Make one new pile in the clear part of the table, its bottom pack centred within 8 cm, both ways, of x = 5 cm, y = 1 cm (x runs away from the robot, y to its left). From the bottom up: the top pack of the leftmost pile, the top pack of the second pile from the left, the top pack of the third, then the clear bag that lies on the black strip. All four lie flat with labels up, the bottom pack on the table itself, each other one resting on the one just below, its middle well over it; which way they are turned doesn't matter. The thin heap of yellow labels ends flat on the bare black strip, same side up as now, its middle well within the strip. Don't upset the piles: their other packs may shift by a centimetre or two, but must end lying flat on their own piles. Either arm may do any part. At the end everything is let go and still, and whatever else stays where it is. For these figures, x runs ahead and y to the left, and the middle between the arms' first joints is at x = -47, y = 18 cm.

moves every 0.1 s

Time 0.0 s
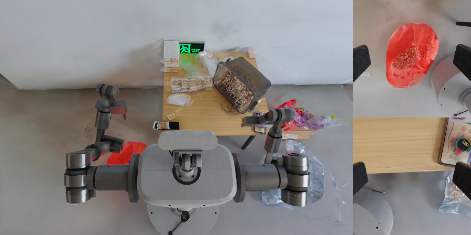C562 R611799389500596529600501496094e625784324 L397798403500600498600500500094e390771349

L502501503e501500501
L509505512502498501500e505500502
R500498501 L516509524505495502500e508500503
L523512534507494503500e512499505
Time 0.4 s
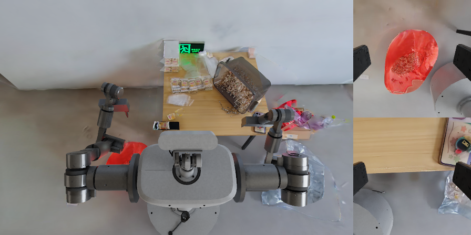C562 R611799389500596529600501497094e625784324 L401801411496600502600503505094e392770351

L530514543510494504500e516498507
L537515550512493504500e519497507
L542515555514494505500e521495509
L547511558518496505500e523495509
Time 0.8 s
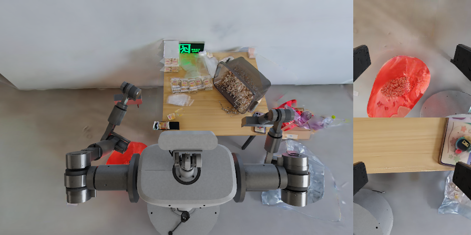C562 R611799389500596529600501497094e625784324 L417807434487597522598509516094e400768354

L553507559520497504500e525495508
L560503559521500503500e526493509
L566498555522503502500e526492508
L571493549522506501500e526492507
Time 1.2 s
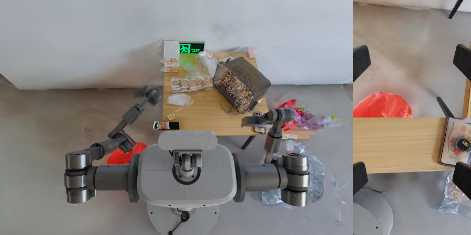C562 R611799389500596529600501497094e625784324 L439808456483586548598508520094e409766358

L574490542521508500500e525492506
L575488534520510498500e523492505
L573487525517511498500e521493504
L566488516514511498500e519493503
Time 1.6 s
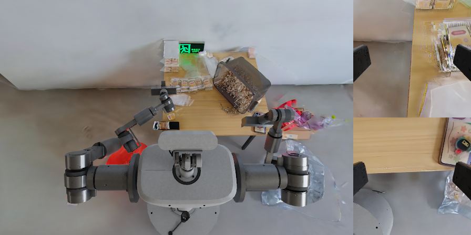C562 R611799389500596529600501497094e625784324 L470803472492568573600503508094e419762360

L556489509511510498500e514495502
L542494504507508498500e511496501
L525497502504505499500e506498500
L510499500e502500500
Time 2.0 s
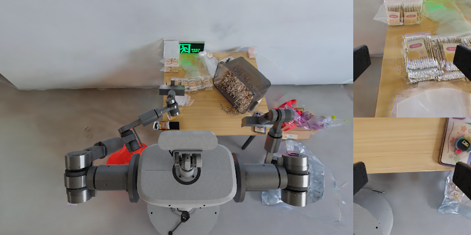C562 R611799389500596529600501497094e625784324 L488800475502558581600501496094e424760361

L503500499
hold
hold
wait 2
L503503502500500499464
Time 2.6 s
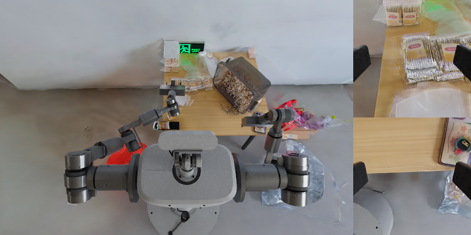C562 R611799389500596529600501497094e625784324 L489800475503558582600501496085e425760361

L504506504500500499464
L508511508500500500484
L512515512e522493499
L510514512e520493499
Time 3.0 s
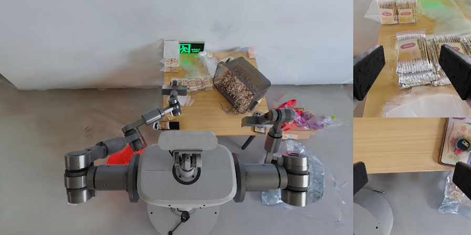C562 R611799389500596529600501497094e625784324 L492805479503558582600501496061e430758362

L507512510
L503509509
L501508508
L500506506
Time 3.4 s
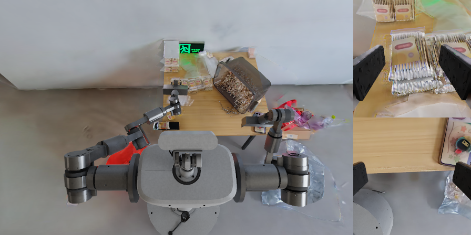C562 R611799389500596529600501497094e625784324 L493809483503558582600501496060e434755363

L500503504
L501501502
hold
hold
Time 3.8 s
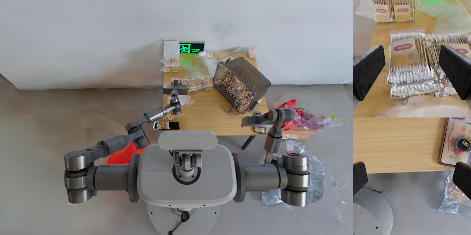C562 R611799389500596529600501497094e625784324 L493810484503558582600501496060e435754363

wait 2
L499503501
L498505503
L498506505
L499506506
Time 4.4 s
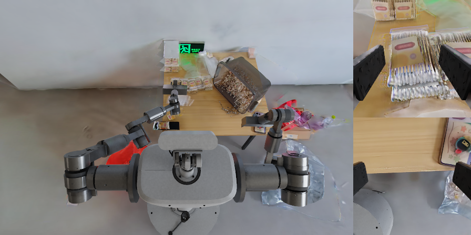C562 R611799389500596529600501497094e625784324 L492812485503558582600501496060e436752364

L500504505
L500503504
L500502502
hold
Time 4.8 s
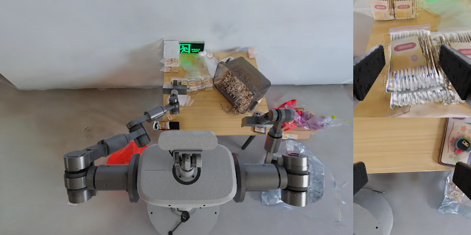C562 R611799389500596529600501497094e625784324 L492813486503558582600501496060e437751364

hold
hold
L500499500500500500478
L500500500500500500478
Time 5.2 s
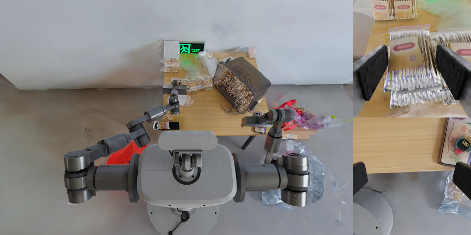C562 R611799389500596529600501497094e625784324 L492813487503558582600501496052e437751364

L500500500500500500487
L500500500500500500487
L500500500500500500487
L500495499
L499491499
L498487498
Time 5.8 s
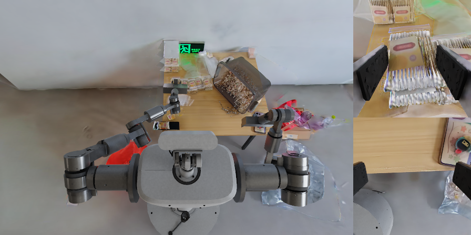C562 R611799389500596529600501497094e625784324 L493811486504557582600501495052e437751364

L498483498
L498488498
L498494499
L499498500
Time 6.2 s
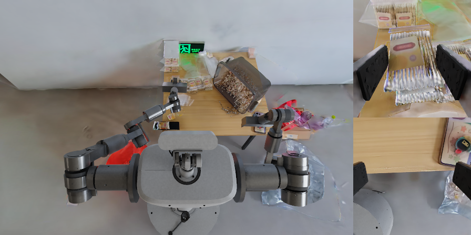C562 R611799389500596529600501497094e625784324 L492806485504557582600501495052e434753364

hold
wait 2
L502500496
L504500493500502500490
L509501486500504500490
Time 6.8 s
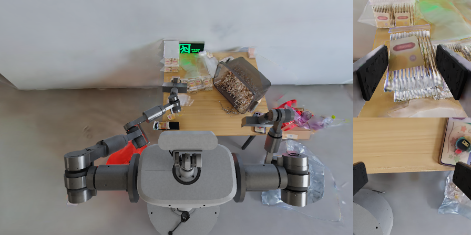C562 R611799389500596529600501497094e625784324 L493805483505557582600500494052e433755363

L512502480500504500490
L517502472500506500490
L521502466499508500490
L525505459499510500490
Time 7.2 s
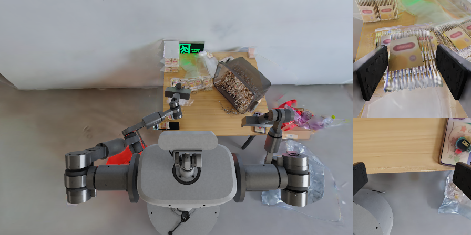C562 R611799389500596529600501497094e625784324 L502805470514558581599500483052e429763357

L529507453500511500490e495528472
L531510449500511500490e499530467
L532513447499512500490
L532514448500512500490
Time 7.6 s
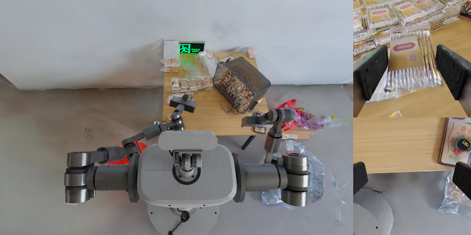C562 R611799389500596529600501497094e625784324 L514808451526558577594501467052e427772347

L531517448500512500490e503523465
L530518451499512500490e507522462
L529519454499510499490
L525516460500509500490
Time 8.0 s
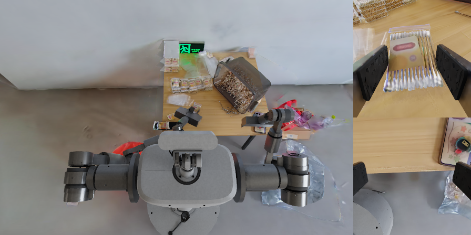C562 R611799389500596529600501497094e625784324 L528817428540558571587501450052e428781333

L522514465500508500490
L516516474500506500490e510511470
L511520481500504500490e512511468
L507519487
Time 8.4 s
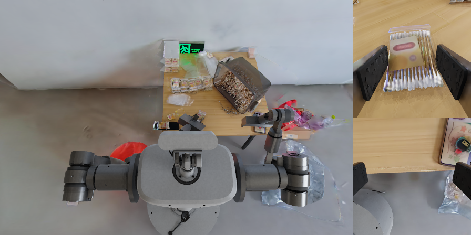C562 R611799389500596529600501497094e625784324 L535823418546558567582501443052e431785324

L503516494
L501510498
L501505499e507502489
L501503499e507502490
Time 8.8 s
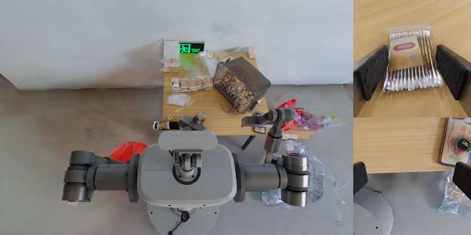C562 R611799389500596529600501497094e625784324 L535828417546558567582501443052e432786320

L501501499
hold
hold
L500500499500500500518
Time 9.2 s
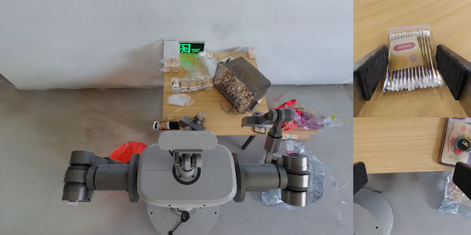C562 R611799389500596529600501497094e625784324 L536828417546558567582501443057e433786320

L500500500500500500518
L500501500500500500506
hold
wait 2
L500495500
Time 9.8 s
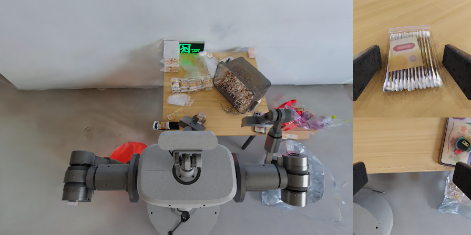C562 R611799389500596529600501497094e625784324 L536828417546557567582501443069e433786319

L499491500
R496500502501500500460 L495483499
R492499504502500500460 L492476499500501500500
R483499508504499500462 L478477497500507500520
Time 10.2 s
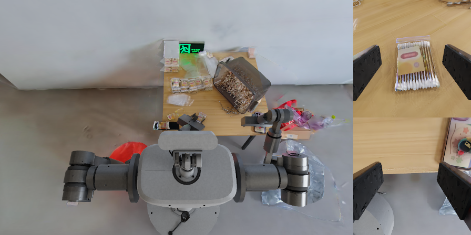C562 R608799391500595531600501497051e623785324 L533819416548558566580501441077e427786321

R476499511505499500478e492502500 L464481495499512500520e451507510
R467498515507498500493e487503501 L449487494499516500500e430503514
R460496520509498500500 L441489492500519499500
R451496524511498500500 L435492493500520500500
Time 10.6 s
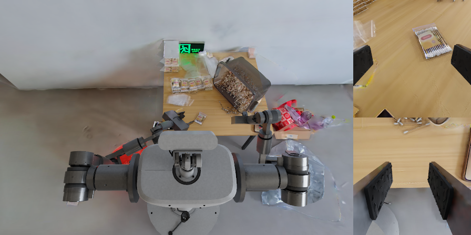C562 R593798398499591542600501499038e616787323 L511814413564558551562500422089e395784330

R445496527513497500500 L433493493500521501500
R441496529513497500500 L432495494500521501500e405450530
R441497530513497500500 L431497494500521500500e415437527
R442498533513497500500 L433499493499520500500
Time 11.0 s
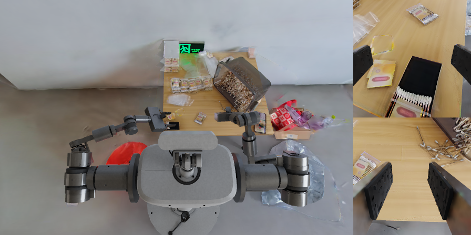C562 R568796412497580560600501503038e603788322 L483812408577558526531501405089e357762343

R444499535512498500500 L435499495499518500500
R445501538511498500500 L440500497499515500500
R447502540511498500500 L445498496498515499500e481494486
R450504543510498500500 L461502494498513499500e496515482
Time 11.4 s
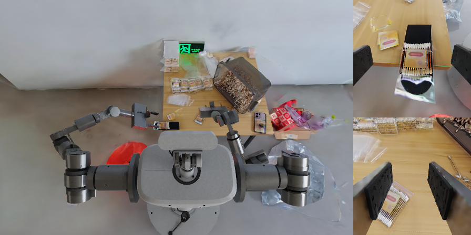C562 R545798428495569572600500506038e591787324 L460812406580559507508502400089e343747347

R452505545509497500500 L480509495498509499500
R454505547509498500500 L498513497499505500500
R455506547508498500500 L510512499
R459507543507498500500 L509508500e512517494
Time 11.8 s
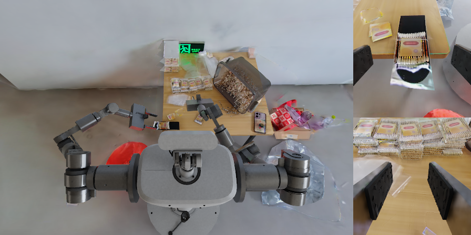C562 R526802449493560580600500509038e582782332 L458817405581559501501500400089e346751345

R464508540507499500500 L505505500e510517492
R474510534504499500500e489483524 L503503500
R482513528e494484524
R488512524
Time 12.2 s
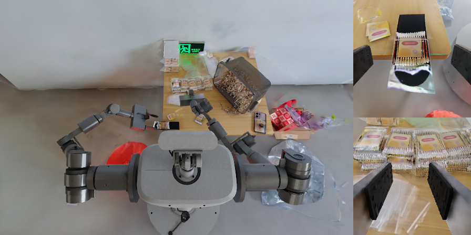C562 R516808463493556582600499509038e576775341 L460818404581559501501500400089e348755344

R491512519
R493511516
R494510514 Le502505496
R495506509 Le502506496
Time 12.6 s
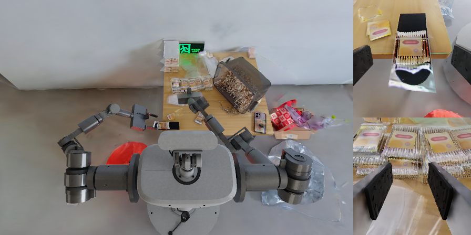C562 R513813469492556582600499509038e573771345 L459819405581559501501500400089e348756343

R497502505e503495509
R499501503e505497507
hold
hold
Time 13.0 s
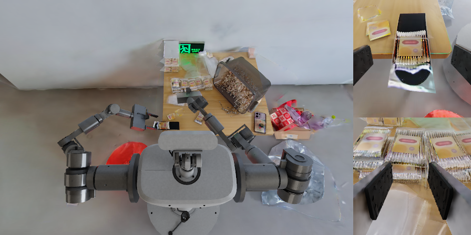C562 R511812470492556583599500510038e573770348 L459819405581559501501500400089e348756343

hold
hold
hold
R498500502
R497500505
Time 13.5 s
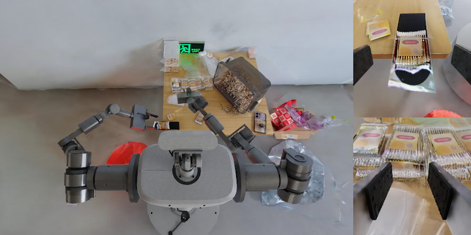C562 R512814471493556582600499510038e573769348 L459819405581559501501500400089e349757343

R495501507
R494500509
R496500509
R497500508
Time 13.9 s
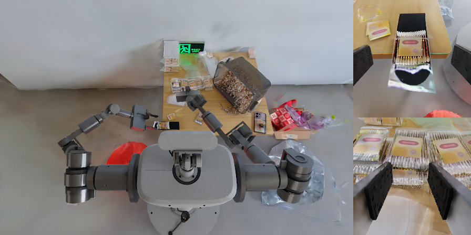C562 R510814474493556582600499510038e571766351 L459819405581559501501500400089e349757343

R498500506
R498500504
R499500502501500500525
R499500501501500500525
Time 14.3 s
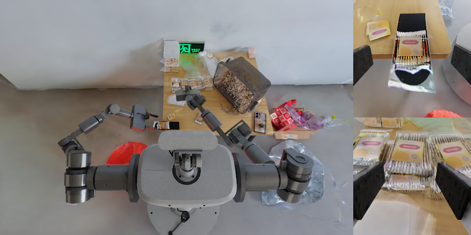C562 R510814476492556583600499510059e570764352 L459819405581559501501500400089e349757343

R500501500500500500507
hold
hold
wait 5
R499499503
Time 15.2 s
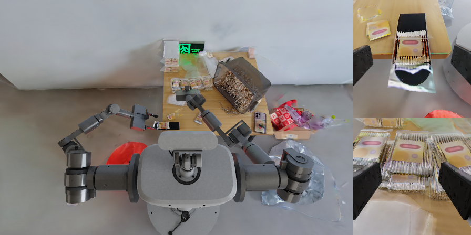C562 R510814476492555583600499510062e570764352 L459819405581559501501500400089e349757343

R499499506
R499498507
R498498508
R498498507
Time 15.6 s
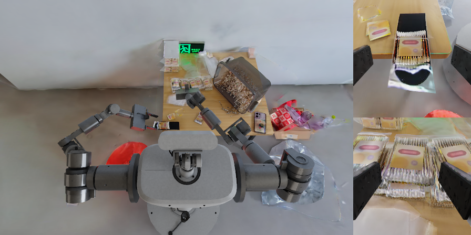C562 R510814479493555583600499510062e568762354 L459819405581559501501500400089e349757343

R498498505
R499499503
hold
hold
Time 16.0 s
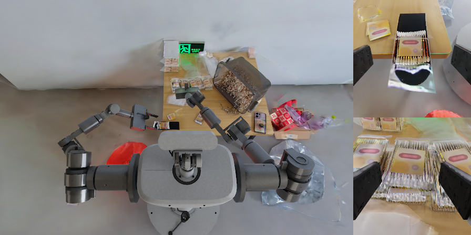C562 R509813480493555583600499510062e567760355 L459819405581559501501500400089e349757343

hold
R500499500500500500475
R500499500500500500475
R500500500500500500486
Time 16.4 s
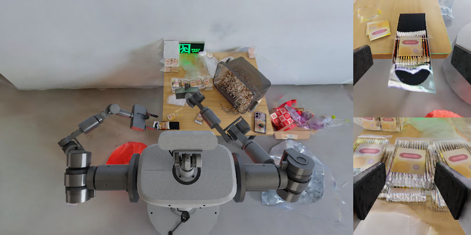C562 R509813480493555583600499510052e567760355 L459819405581559501501500400089e349757343

R500500500500500500486
R500500500500500500486
R500495499
R499491499
R499487498
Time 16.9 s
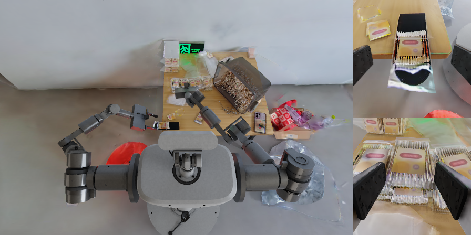C562 R508811480492555583599499510052e567760355 L459819405581559501501500400089e349757343

R499483497
R500488498
R500493499
R500497500
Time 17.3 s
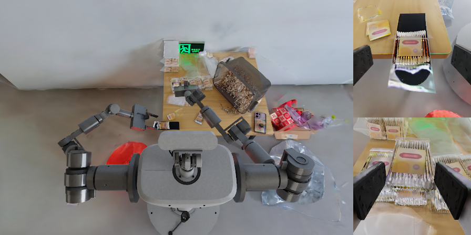C562 R508805479492555583599499510052e568761355 L459819405581559501501500400089e349757343

hold
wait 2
R501500496
R503500492500502500490
R507502484500505500490
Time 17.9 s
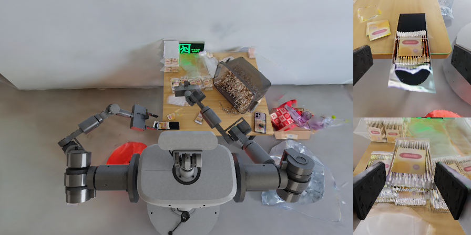C562 R509804477494555584600500507052e569762353 L459819405581559501501500400089e349757343

R509502477500506500490
R512503468500508500490
R514503461500511500490
R518506452500513499490
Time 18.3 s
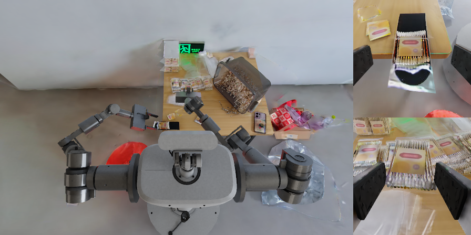C562 R515805463507554584600499492052e569770344 L459819405581559501501500400089e349757343

R519507446500514499490e501520473
R521512442499515500490e502518473
R522513441499515500490
R520514444500515500490
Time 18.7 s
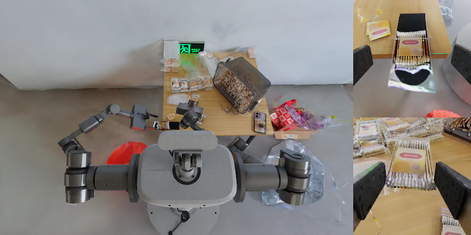C562 R525809438526555580595500470052e568778331 L459819405581559501501500400089e349757343

R519518445500514500490
R516515453500512500490e500509480
R515514459499511499490e501506487
R511515470500508499490
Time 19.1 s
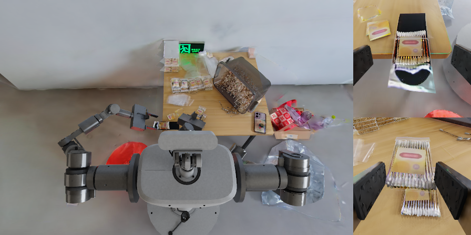C562 R531815420539555574589499454052e567782322 L459819405581559501501500400089e349757343

R507518477500505500490
R505518486
R503516494e507502502
R500511497e506500507
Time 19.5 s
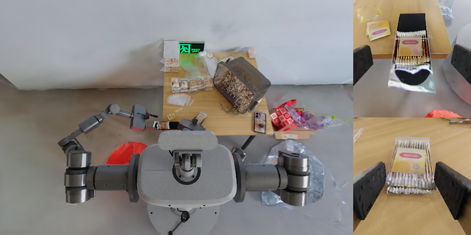C562 R533823412542555572587499450052e568784318 L459819405581559501501500400089e349757343

R501506499
R501502500
hold
hold
hold
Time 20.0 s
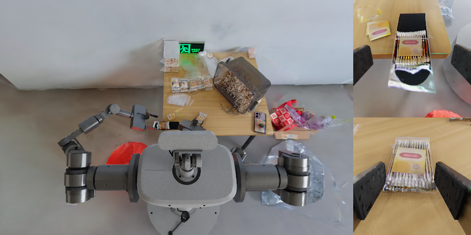C562 R533824412542555572587499450052e569784319 L459819405581559501501500400089e349757343

R500500500500500500517
R500500500500500500518
R500500500500500500506
hold
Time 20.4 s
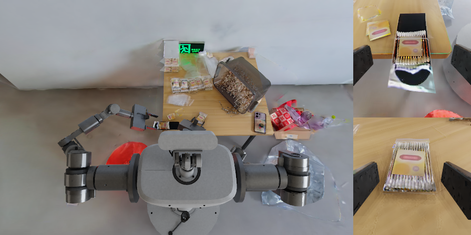C562 R533824412542555572587499450068e569784319 L459819405581559501501500400089e349757343

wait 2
R500496501
R500493502
R500485504
R500478506
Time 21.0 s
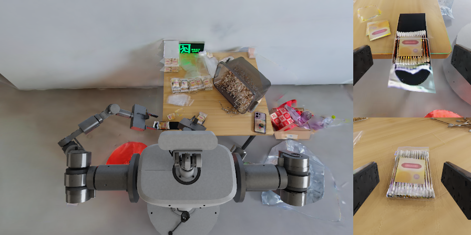C562 R534819414542555572587499450068e569784321 L459819405581559501501500400089e349757343

R500476518500495500500e512496522
R500477529500490500500e523496528
R502480543501485500500
R502485553501481500500
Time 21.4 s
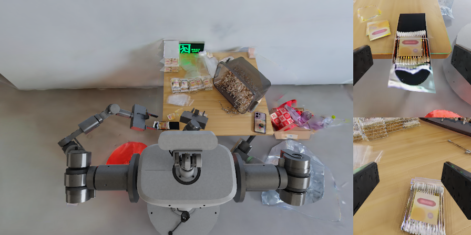C562 R533811428528555579595499467068e579782331 L459819405581559501501500400089e349757343

R502485558500480500500
R502484560500479500500
R502484561500478501500
R503484560500478501500
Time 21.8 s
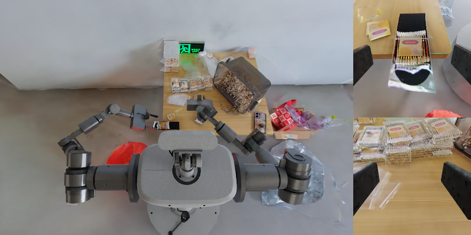C562 R532805454500556583600499501068e596776346 L459819405581559501501500400089e349757343

R503487555501482500500
R501490550501485500500
R496500540500490500500
R492508531500495501500
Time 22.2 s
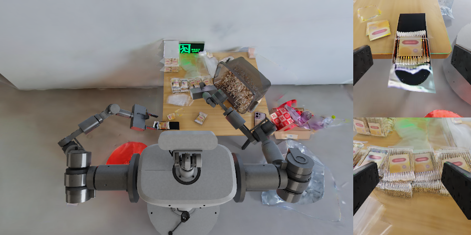C562 R533802473485555582598498519068e605768357 L459819405581559501501500400089e349757343

R491512523e483495505
R489512517e478498501
R490512512
R492510511
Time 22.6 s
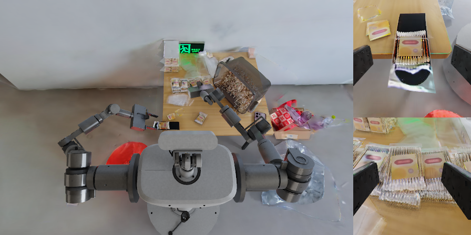C562 R528809481482556581598500521068e597766359 L459819405581559501501500400089e349757343

R495506508
R497502504
R499501502
Re496503496
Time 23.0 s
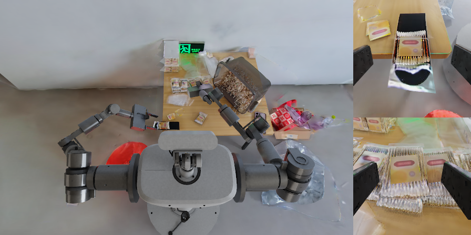C562 R527810482483556581598500521068e595765360 L459819405581559501501500400089e349757343

Re496503496
hold
hold
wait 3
R499502500
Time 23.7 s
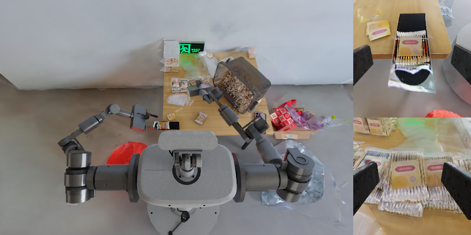C562 R527809483482555582598499522068e594765359 L459819405581559501501500400089e349757343

R498505500
R498506501
R497505502
R496504503
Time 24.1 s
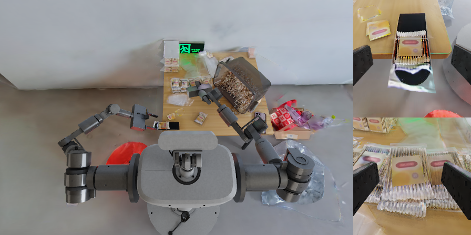C562 R526812483482555581598500522068e592765359 L459819405581559501501500400089e349757343

R497504504e489500498
R498503504e490501497
R497503502
R499502501
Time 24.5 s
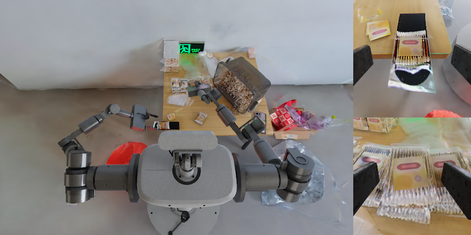C562 R525813485482555582598499522068e589765359 L459819405581559501501500400089e349757343

hold
hold
hold
R500500500500500500467
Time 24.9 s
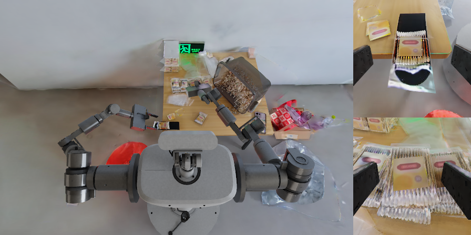C562 R525813485482555582598499522059e589765359 L459819405581559501501500400089e349757343

R500500500500500500467
R499500500500500500487
R500500500500500500487
R500499500500500500487
R500495500
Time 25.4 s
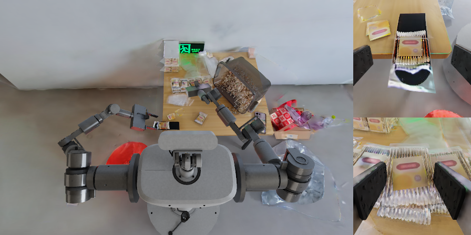C562 R525813485482555582598499522050e589765359 L459819405581559501501500400089e349757343

R499491499
R499486498
R499483497
R500487498
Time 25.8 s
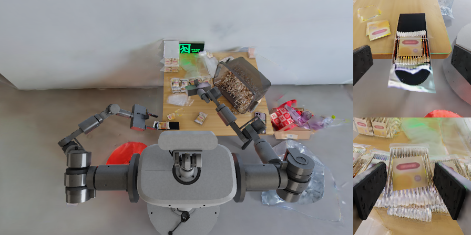C562 R523807484482555582598499522050e590765359 L459819405581559501501500400089e349757343

R500493499
R500497500e495503496
Re495503496
hold
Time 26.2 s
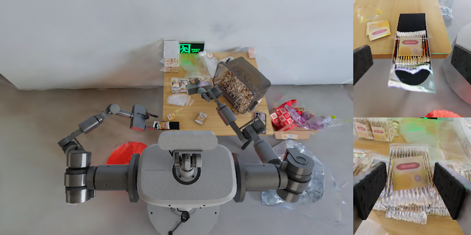C562 R525805485482555582598499522050e589765358 L459819405581559501501500400089e349757343

hold
hold
R500500496500501500490
R501500492500502500490
R503501485500505500490
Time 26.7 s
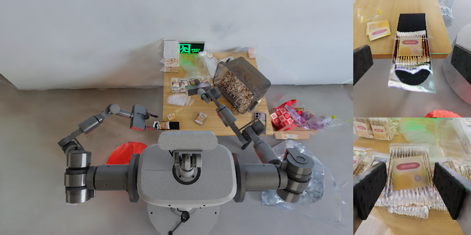C562 R525805482484555582598499519050e589767356 L459819405581559501501500400089e349757343

R504501478500508500490
R504502468500510499490
R505503462500512499490
R507506453500515500490
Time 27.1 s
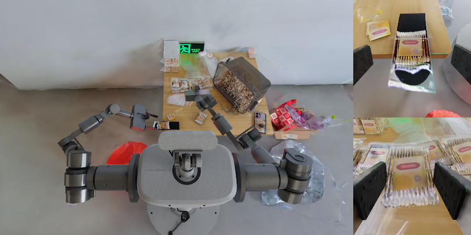C562 R527806467499554584600499501050e584774346 L459819405581559501501500400089e349757343

R508506446500517500490
R508509441499518500490
R508511439499519500490
R507512443500518499490
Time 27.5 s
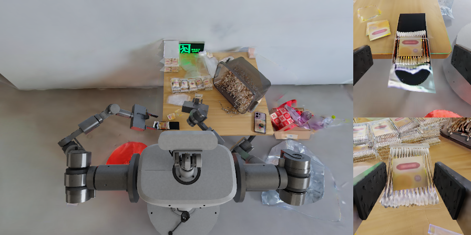C562 R531809446520555581597500476050e575780332 L459819405581559501501500400089e349757343

R507513447500517499490
R506512453500514500490e487503482
R504511459500512500490e491502488
R504514471500509499490
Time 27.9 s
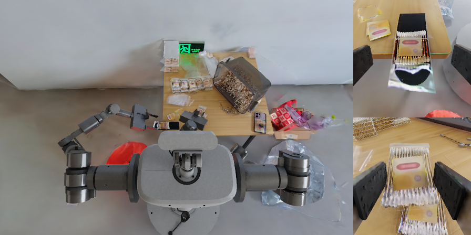C562 R534815423539555574589500454050e568783322 L459819405581559501501500400089e349757343

R502517479500506500490
R502516488
R501515494e506501504
R501510497e507500508
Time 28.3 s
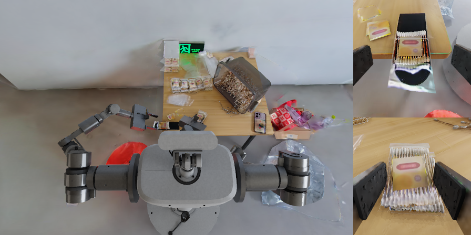C562 R534822418542555573587500450050e567783319 L459819405581559501501500400089e349757343

R501506499
R500502500
hold
hold
hold
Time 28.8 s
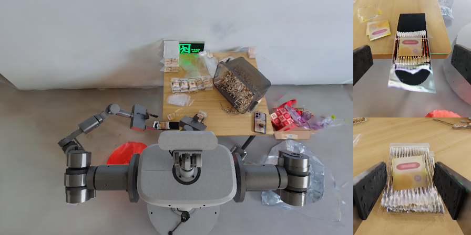C562 R535822418542555573587500450050e568783320 L459819405581559501501500400089e349757343

R500501500499500500518
R500501500500500500518
R500500500500500500506
hold
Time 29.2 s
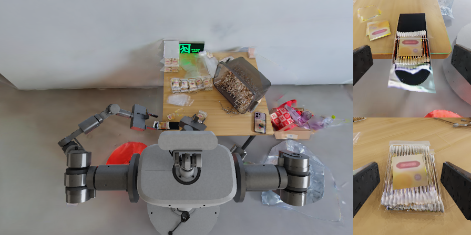C562 R535823418542555572587499450067e568783320 L459819405581559501501500400089e349757343

hold
hold
R501496500
R502492500
R504484499
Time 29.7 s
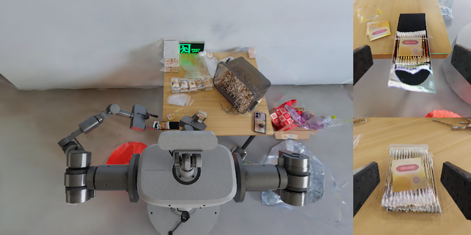C562 R535820417542555572587499450067e569784321 L459819405581559501501500400089e349757343

R506477499
R519478496498497501500e527506509
R532482493496494501500e543511508
R548489492493492502500
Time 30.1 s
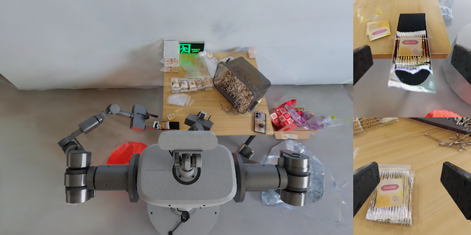C562 R545810416536559573590498457067e582786323 L459819405581559501501500400089e349757343

R556493489491490503500
R559495488492490503500
R557496488492491503500
R551496490492492503500 L502502500500500500494
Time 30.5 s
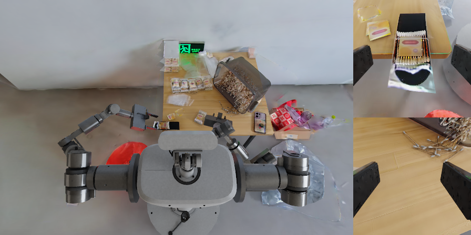C562 R568808412522569569596498471067e607789320 L460819405581559501501500400087e349757343

R545496491493493503500 L504504500500500500494
R537497493495494502500 L509508500
R531497494496495501500 L512511500
R524498495496496501500 L511510500
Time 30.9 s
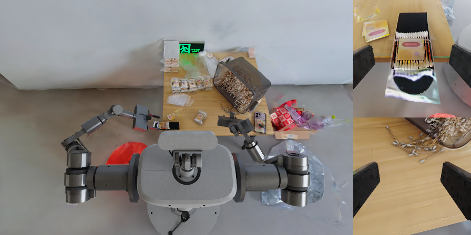C562 R582806409515575565598499479067e623788318 L463821405581559501501500400084e352759344

R519498496497497501500e515498493 L509508500
R512499498e507500493 L506505500e508508497
R506500498499499500500 L503504500e506507497
R503499499 L502502500
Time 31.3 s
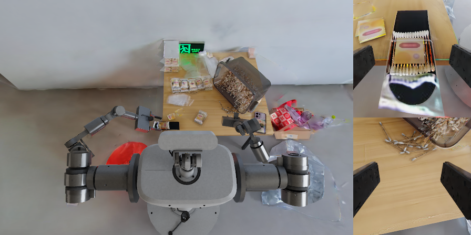C562 R587806407512577563598499483067e628787316 L466824405581559501501500400084e355761343

hold
hold
hold
L501503501
L502505501
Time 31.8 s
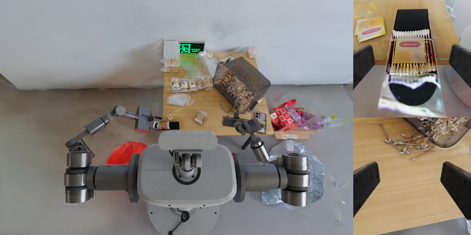C562 R588806407512577563598499483067e628787316 L466825405581559501501500400084e355762343

L504505500
L504506500
L504505500
L503503500
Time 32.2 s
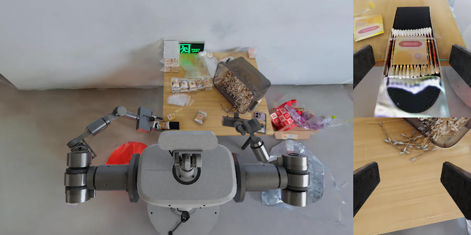C562 R588806407512577563598499483067e628787316 L468827405581559501501500400084e357763343

L502502500
hold
hold
hold
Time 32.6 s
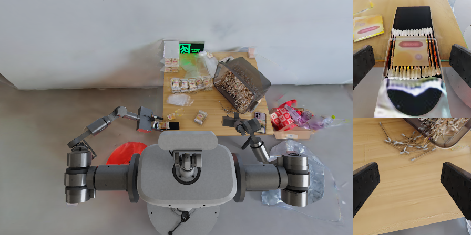C562 R588806407512577563598499483067e628787316 L468827405581559501501500400084e358763344

L500500501500500500467
L500500500500500500467
L500499500500500500487
L500500500500500500488
L499500500500500500488
L500495500
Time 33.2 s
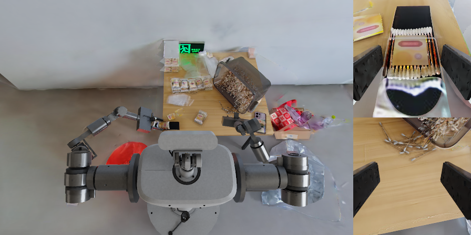C562 R588806407512577563599499483067e628787316 L468827405581559501501500400065e358763344

L501491501
L502486501
L502482500
L501487500
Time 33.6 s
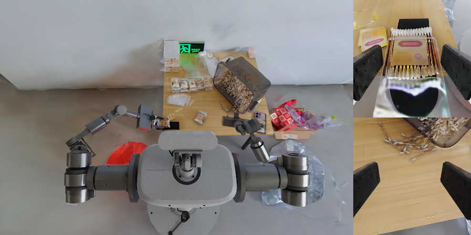C562 R588806407512577563599499483067e628787316 L469821405581559501501500400065e356761345

L501493499
L500497499e501503497
Le502504497
hold
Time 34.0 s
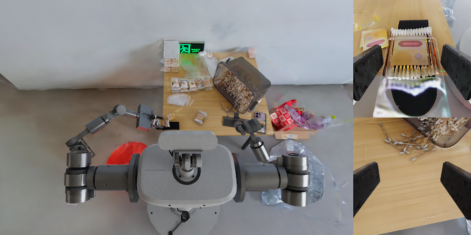C562 R588806407512577563599499483067e628787316 L469820405581559501501500400065e356761344

hold
hold
L504499501500498500490
L508498502500497500490
L515496503500494500490
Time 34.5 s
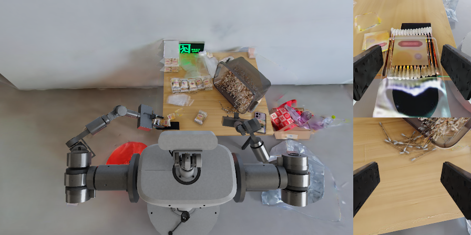C562 R588806407512577563599499483067e628787316 L471819406581559504506500400065e357762344

L522493504500491500490
L531491505501488500490
L537490507501486500490e527529484
L546489508502483500490e549544474
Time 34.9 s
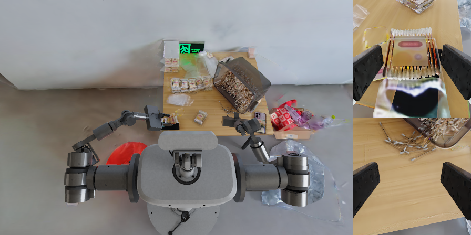C562 R588806407512577563599499483067e628787316 L483816408579559518522499402065e362768341

L554490509501479500490
L559491509501477500490
L562493509501476499490
L560496509501477499490
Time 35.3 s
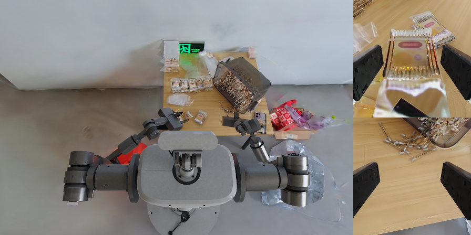C562 R588806407512577563599499483067e628787316 L508812413568558545555501416065e399788326

L556499509500478500490
L549499508500481500490
L543499506500484500490e559489487
L533505505500488500490e533489501
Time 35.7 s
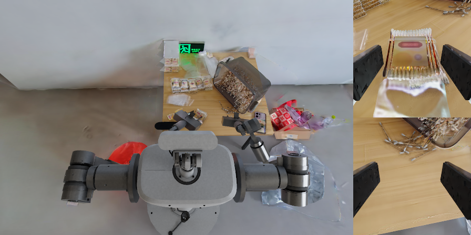C562 R588806407512577563599499483067e628787316 L531813417550558564579500438065e436787313

L524511505501492500490
L514514502500496500490
L507514500e493499512
L502510501e486501518
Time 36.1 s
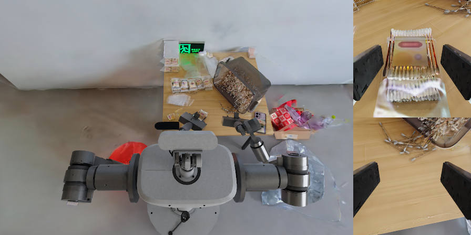C562 R588806407512577563599499483067e628787316 L536818418547558566582500443065e441785314

L500506502
L500503501
hold
hold
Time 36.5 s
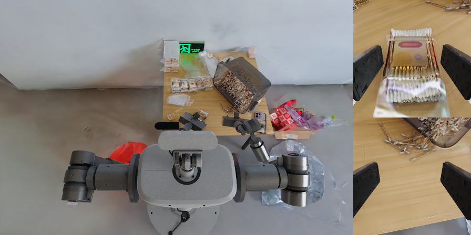C562 R588806407512577563599499483067e628787316 L536820419547558567582500442065e439785316

hold
L499500500500499500519
L499500500500499500519
L500500500500500500506
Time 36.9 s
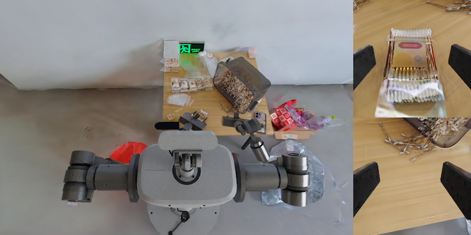C562 R588806407512577563599499483067e628787316 L536819419546558567582501443083e439785316

hold
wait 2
L499496500
L498492500
L495482500500499500500
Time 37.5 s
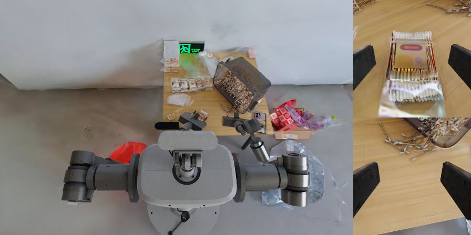C562 R588806407512577563599499483067e628787316 L535817419546558567582500443083e439785316

L492475501500498500500e492499513
L477480502498490500494e495500505
L461486504497482501494
L451494503496476501500
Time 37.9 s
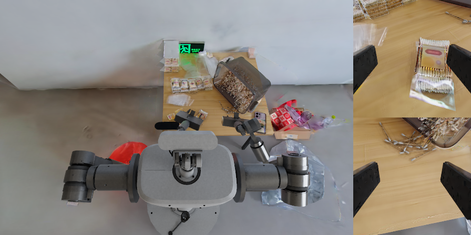C562 R588806407512577563599499483067e628787316 L523809420532561573592499460078e439785316

L445499503495471501500e512498491
L442504502494470501500e505497505
L441505504495472502500
L447508504496475502500
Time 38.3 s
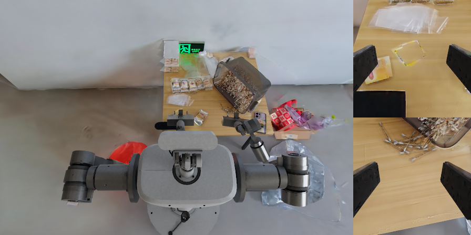C562 R588806407512577563599499483067e628787316 L498811421498567574600499504078e443784315

L453509503496478501500e497495518
L466514506497484501500e493496518
L477519509498490501500
L487518508499495500500
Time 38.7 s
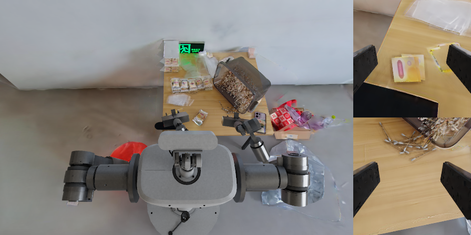C562 R588806407512577563599499483067e628787316 L485817424482570569597500526078e441783321

L495516507
L499511504e488499513
L499506502e488499515
L499502502
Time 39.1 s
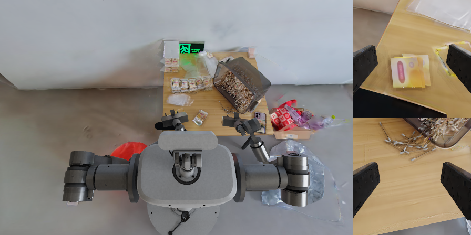C562 R588806407512577563599499483067e628787316 L484822426481570569596500526078e438783324

hold
hold
hold
L499503500
L499506500
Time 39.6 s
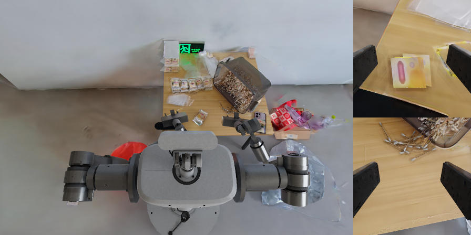C562 R588806407512577563599499483067e628787316 L484822426481570569596500527078e438783324

L499509499
L499511498
L499510498
L499508499e495500503
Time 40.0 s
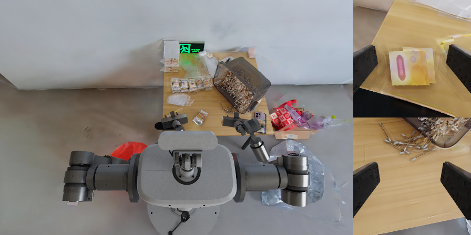C562 R588806407512577563599499483067e628787316 L483827425481570569596500526078e436783324

L500505500e496500504
L500503500
hold
hold
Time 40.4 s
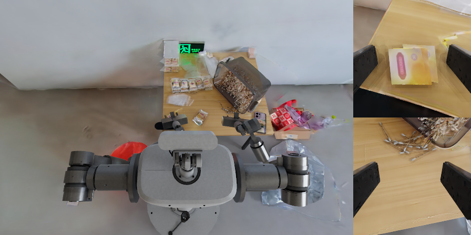C562 R588806407512577563599499483067e628787316 L483828425481570569596500527078e436783324

hold
hold
L500501500500500500486
L500501500500500500486
L500502500500500500495
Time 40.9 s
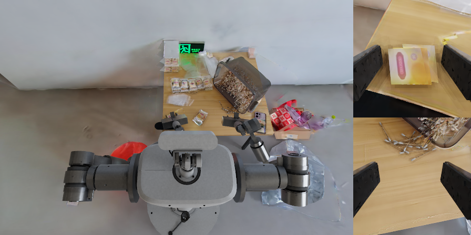C562 R588806407512577563599499483067e628787316 L483828425481570569596500527066e435783324

L500502501
L500502500
L500502499
L500502500500500500472
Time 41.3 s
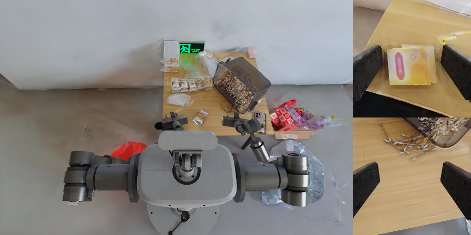C562 R588806407512577563599499483067e628787316 L483828425481569570596500527059e436783325

L500501500500500500472
L500501500500500500485
L500502499500500500485
L500501499499500500485
L500498500
L500494500
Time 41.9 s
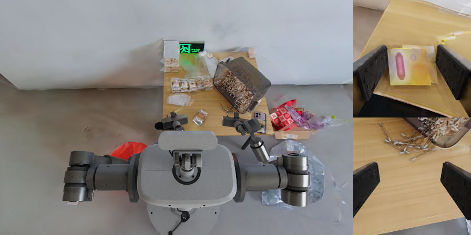C562 R588806407512577563599499483067e628787316 L484828425481570569596500526053e436783325

L500490499
L500487500
L500490500
L500495500
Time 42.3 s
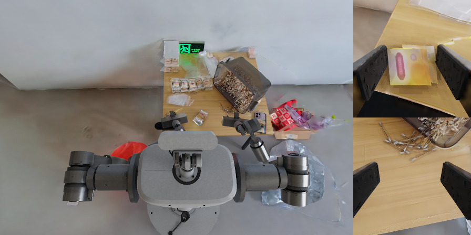C562 R588806407512577563599499483067e628787316 L483824425481570569596500527053e436783325

L500498500
hold
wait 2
L500499496501502500490
L499499492501504500490
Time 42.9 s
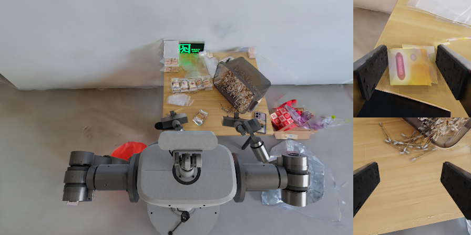C562 R588806407512577563599499483067e628787316 L483823424482570570597500525053e434784324

L497500482500508500490
L496499475500512500490
L495501471500513500490
L495502469499512500490e476515467
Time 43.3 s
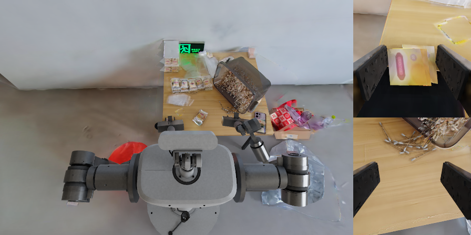C562 R588806407512577563599499483067e628787316 L482823413495570572600500507053e423789316

L497508477499508501490e490511467
L498514485500503500490
L498510492
L499506497
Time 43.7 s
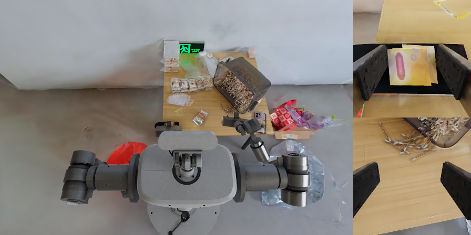C562 R588806407512577563599499483067e628787316 L481827407498570571600500502053e420792307

L500503499e507501487
Le507501488
hold
hold
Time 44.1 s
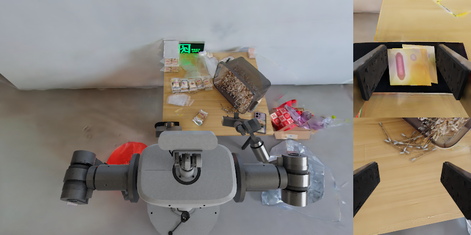C562 R588806407512577563599499483067e628787316 L481827407498570572600501502053e422793305

hold
L500500500500500500516
L500500500500500500516
L500500500500500500505
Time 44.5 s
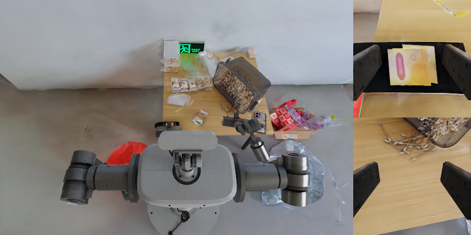C562 R588806407512577563599499483067e628787316 L481827407498570572600501502068e422793305

hold
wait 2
L500496500
L500492500
L500483501
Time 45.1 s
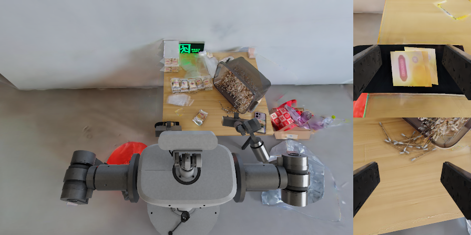C562 R588806407512577563599499483067e628787316 L480825407498570572600501502068e423792305

L500476501e512498497
L500473502e514498498
L501473503
L500478504
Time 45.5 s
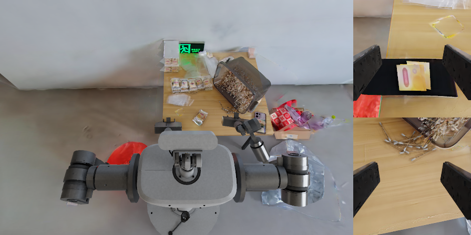C562 R588806407512577563599499483067e628787316 L481814408498570572600501502068e427791306

L500483504
L501489502
L500494501
L500498501
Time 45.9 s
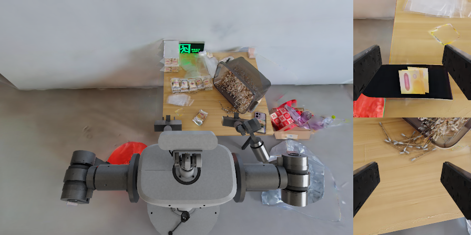C562 R588806407512577563599499483067e628787316 L480810409498570572600501502068e429791308

hold
hold
hold
hold
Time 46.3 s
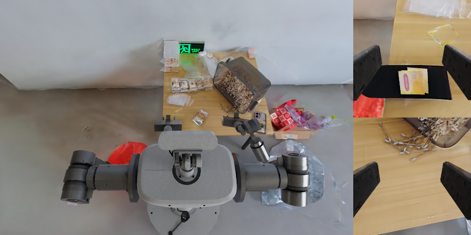C562 R588806407512577563599499483067e628787316 L481809409498570572600500502068e429791308

hold
hold
hold
hold
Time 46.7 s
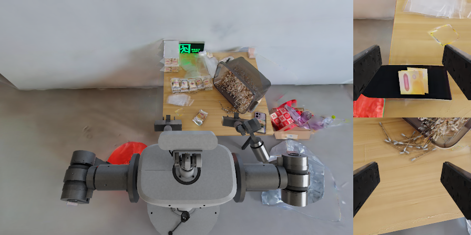C562 R588806407512577563599499483067e628787316 L481809409498570572600500502068e429791308

hold
hold
hold
hold
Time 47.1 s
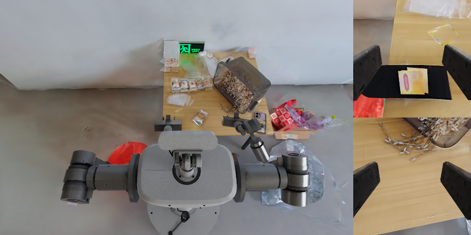C562 R588806407512577563599499483067e628787316 L481809409498570572600500502068e429791308

done
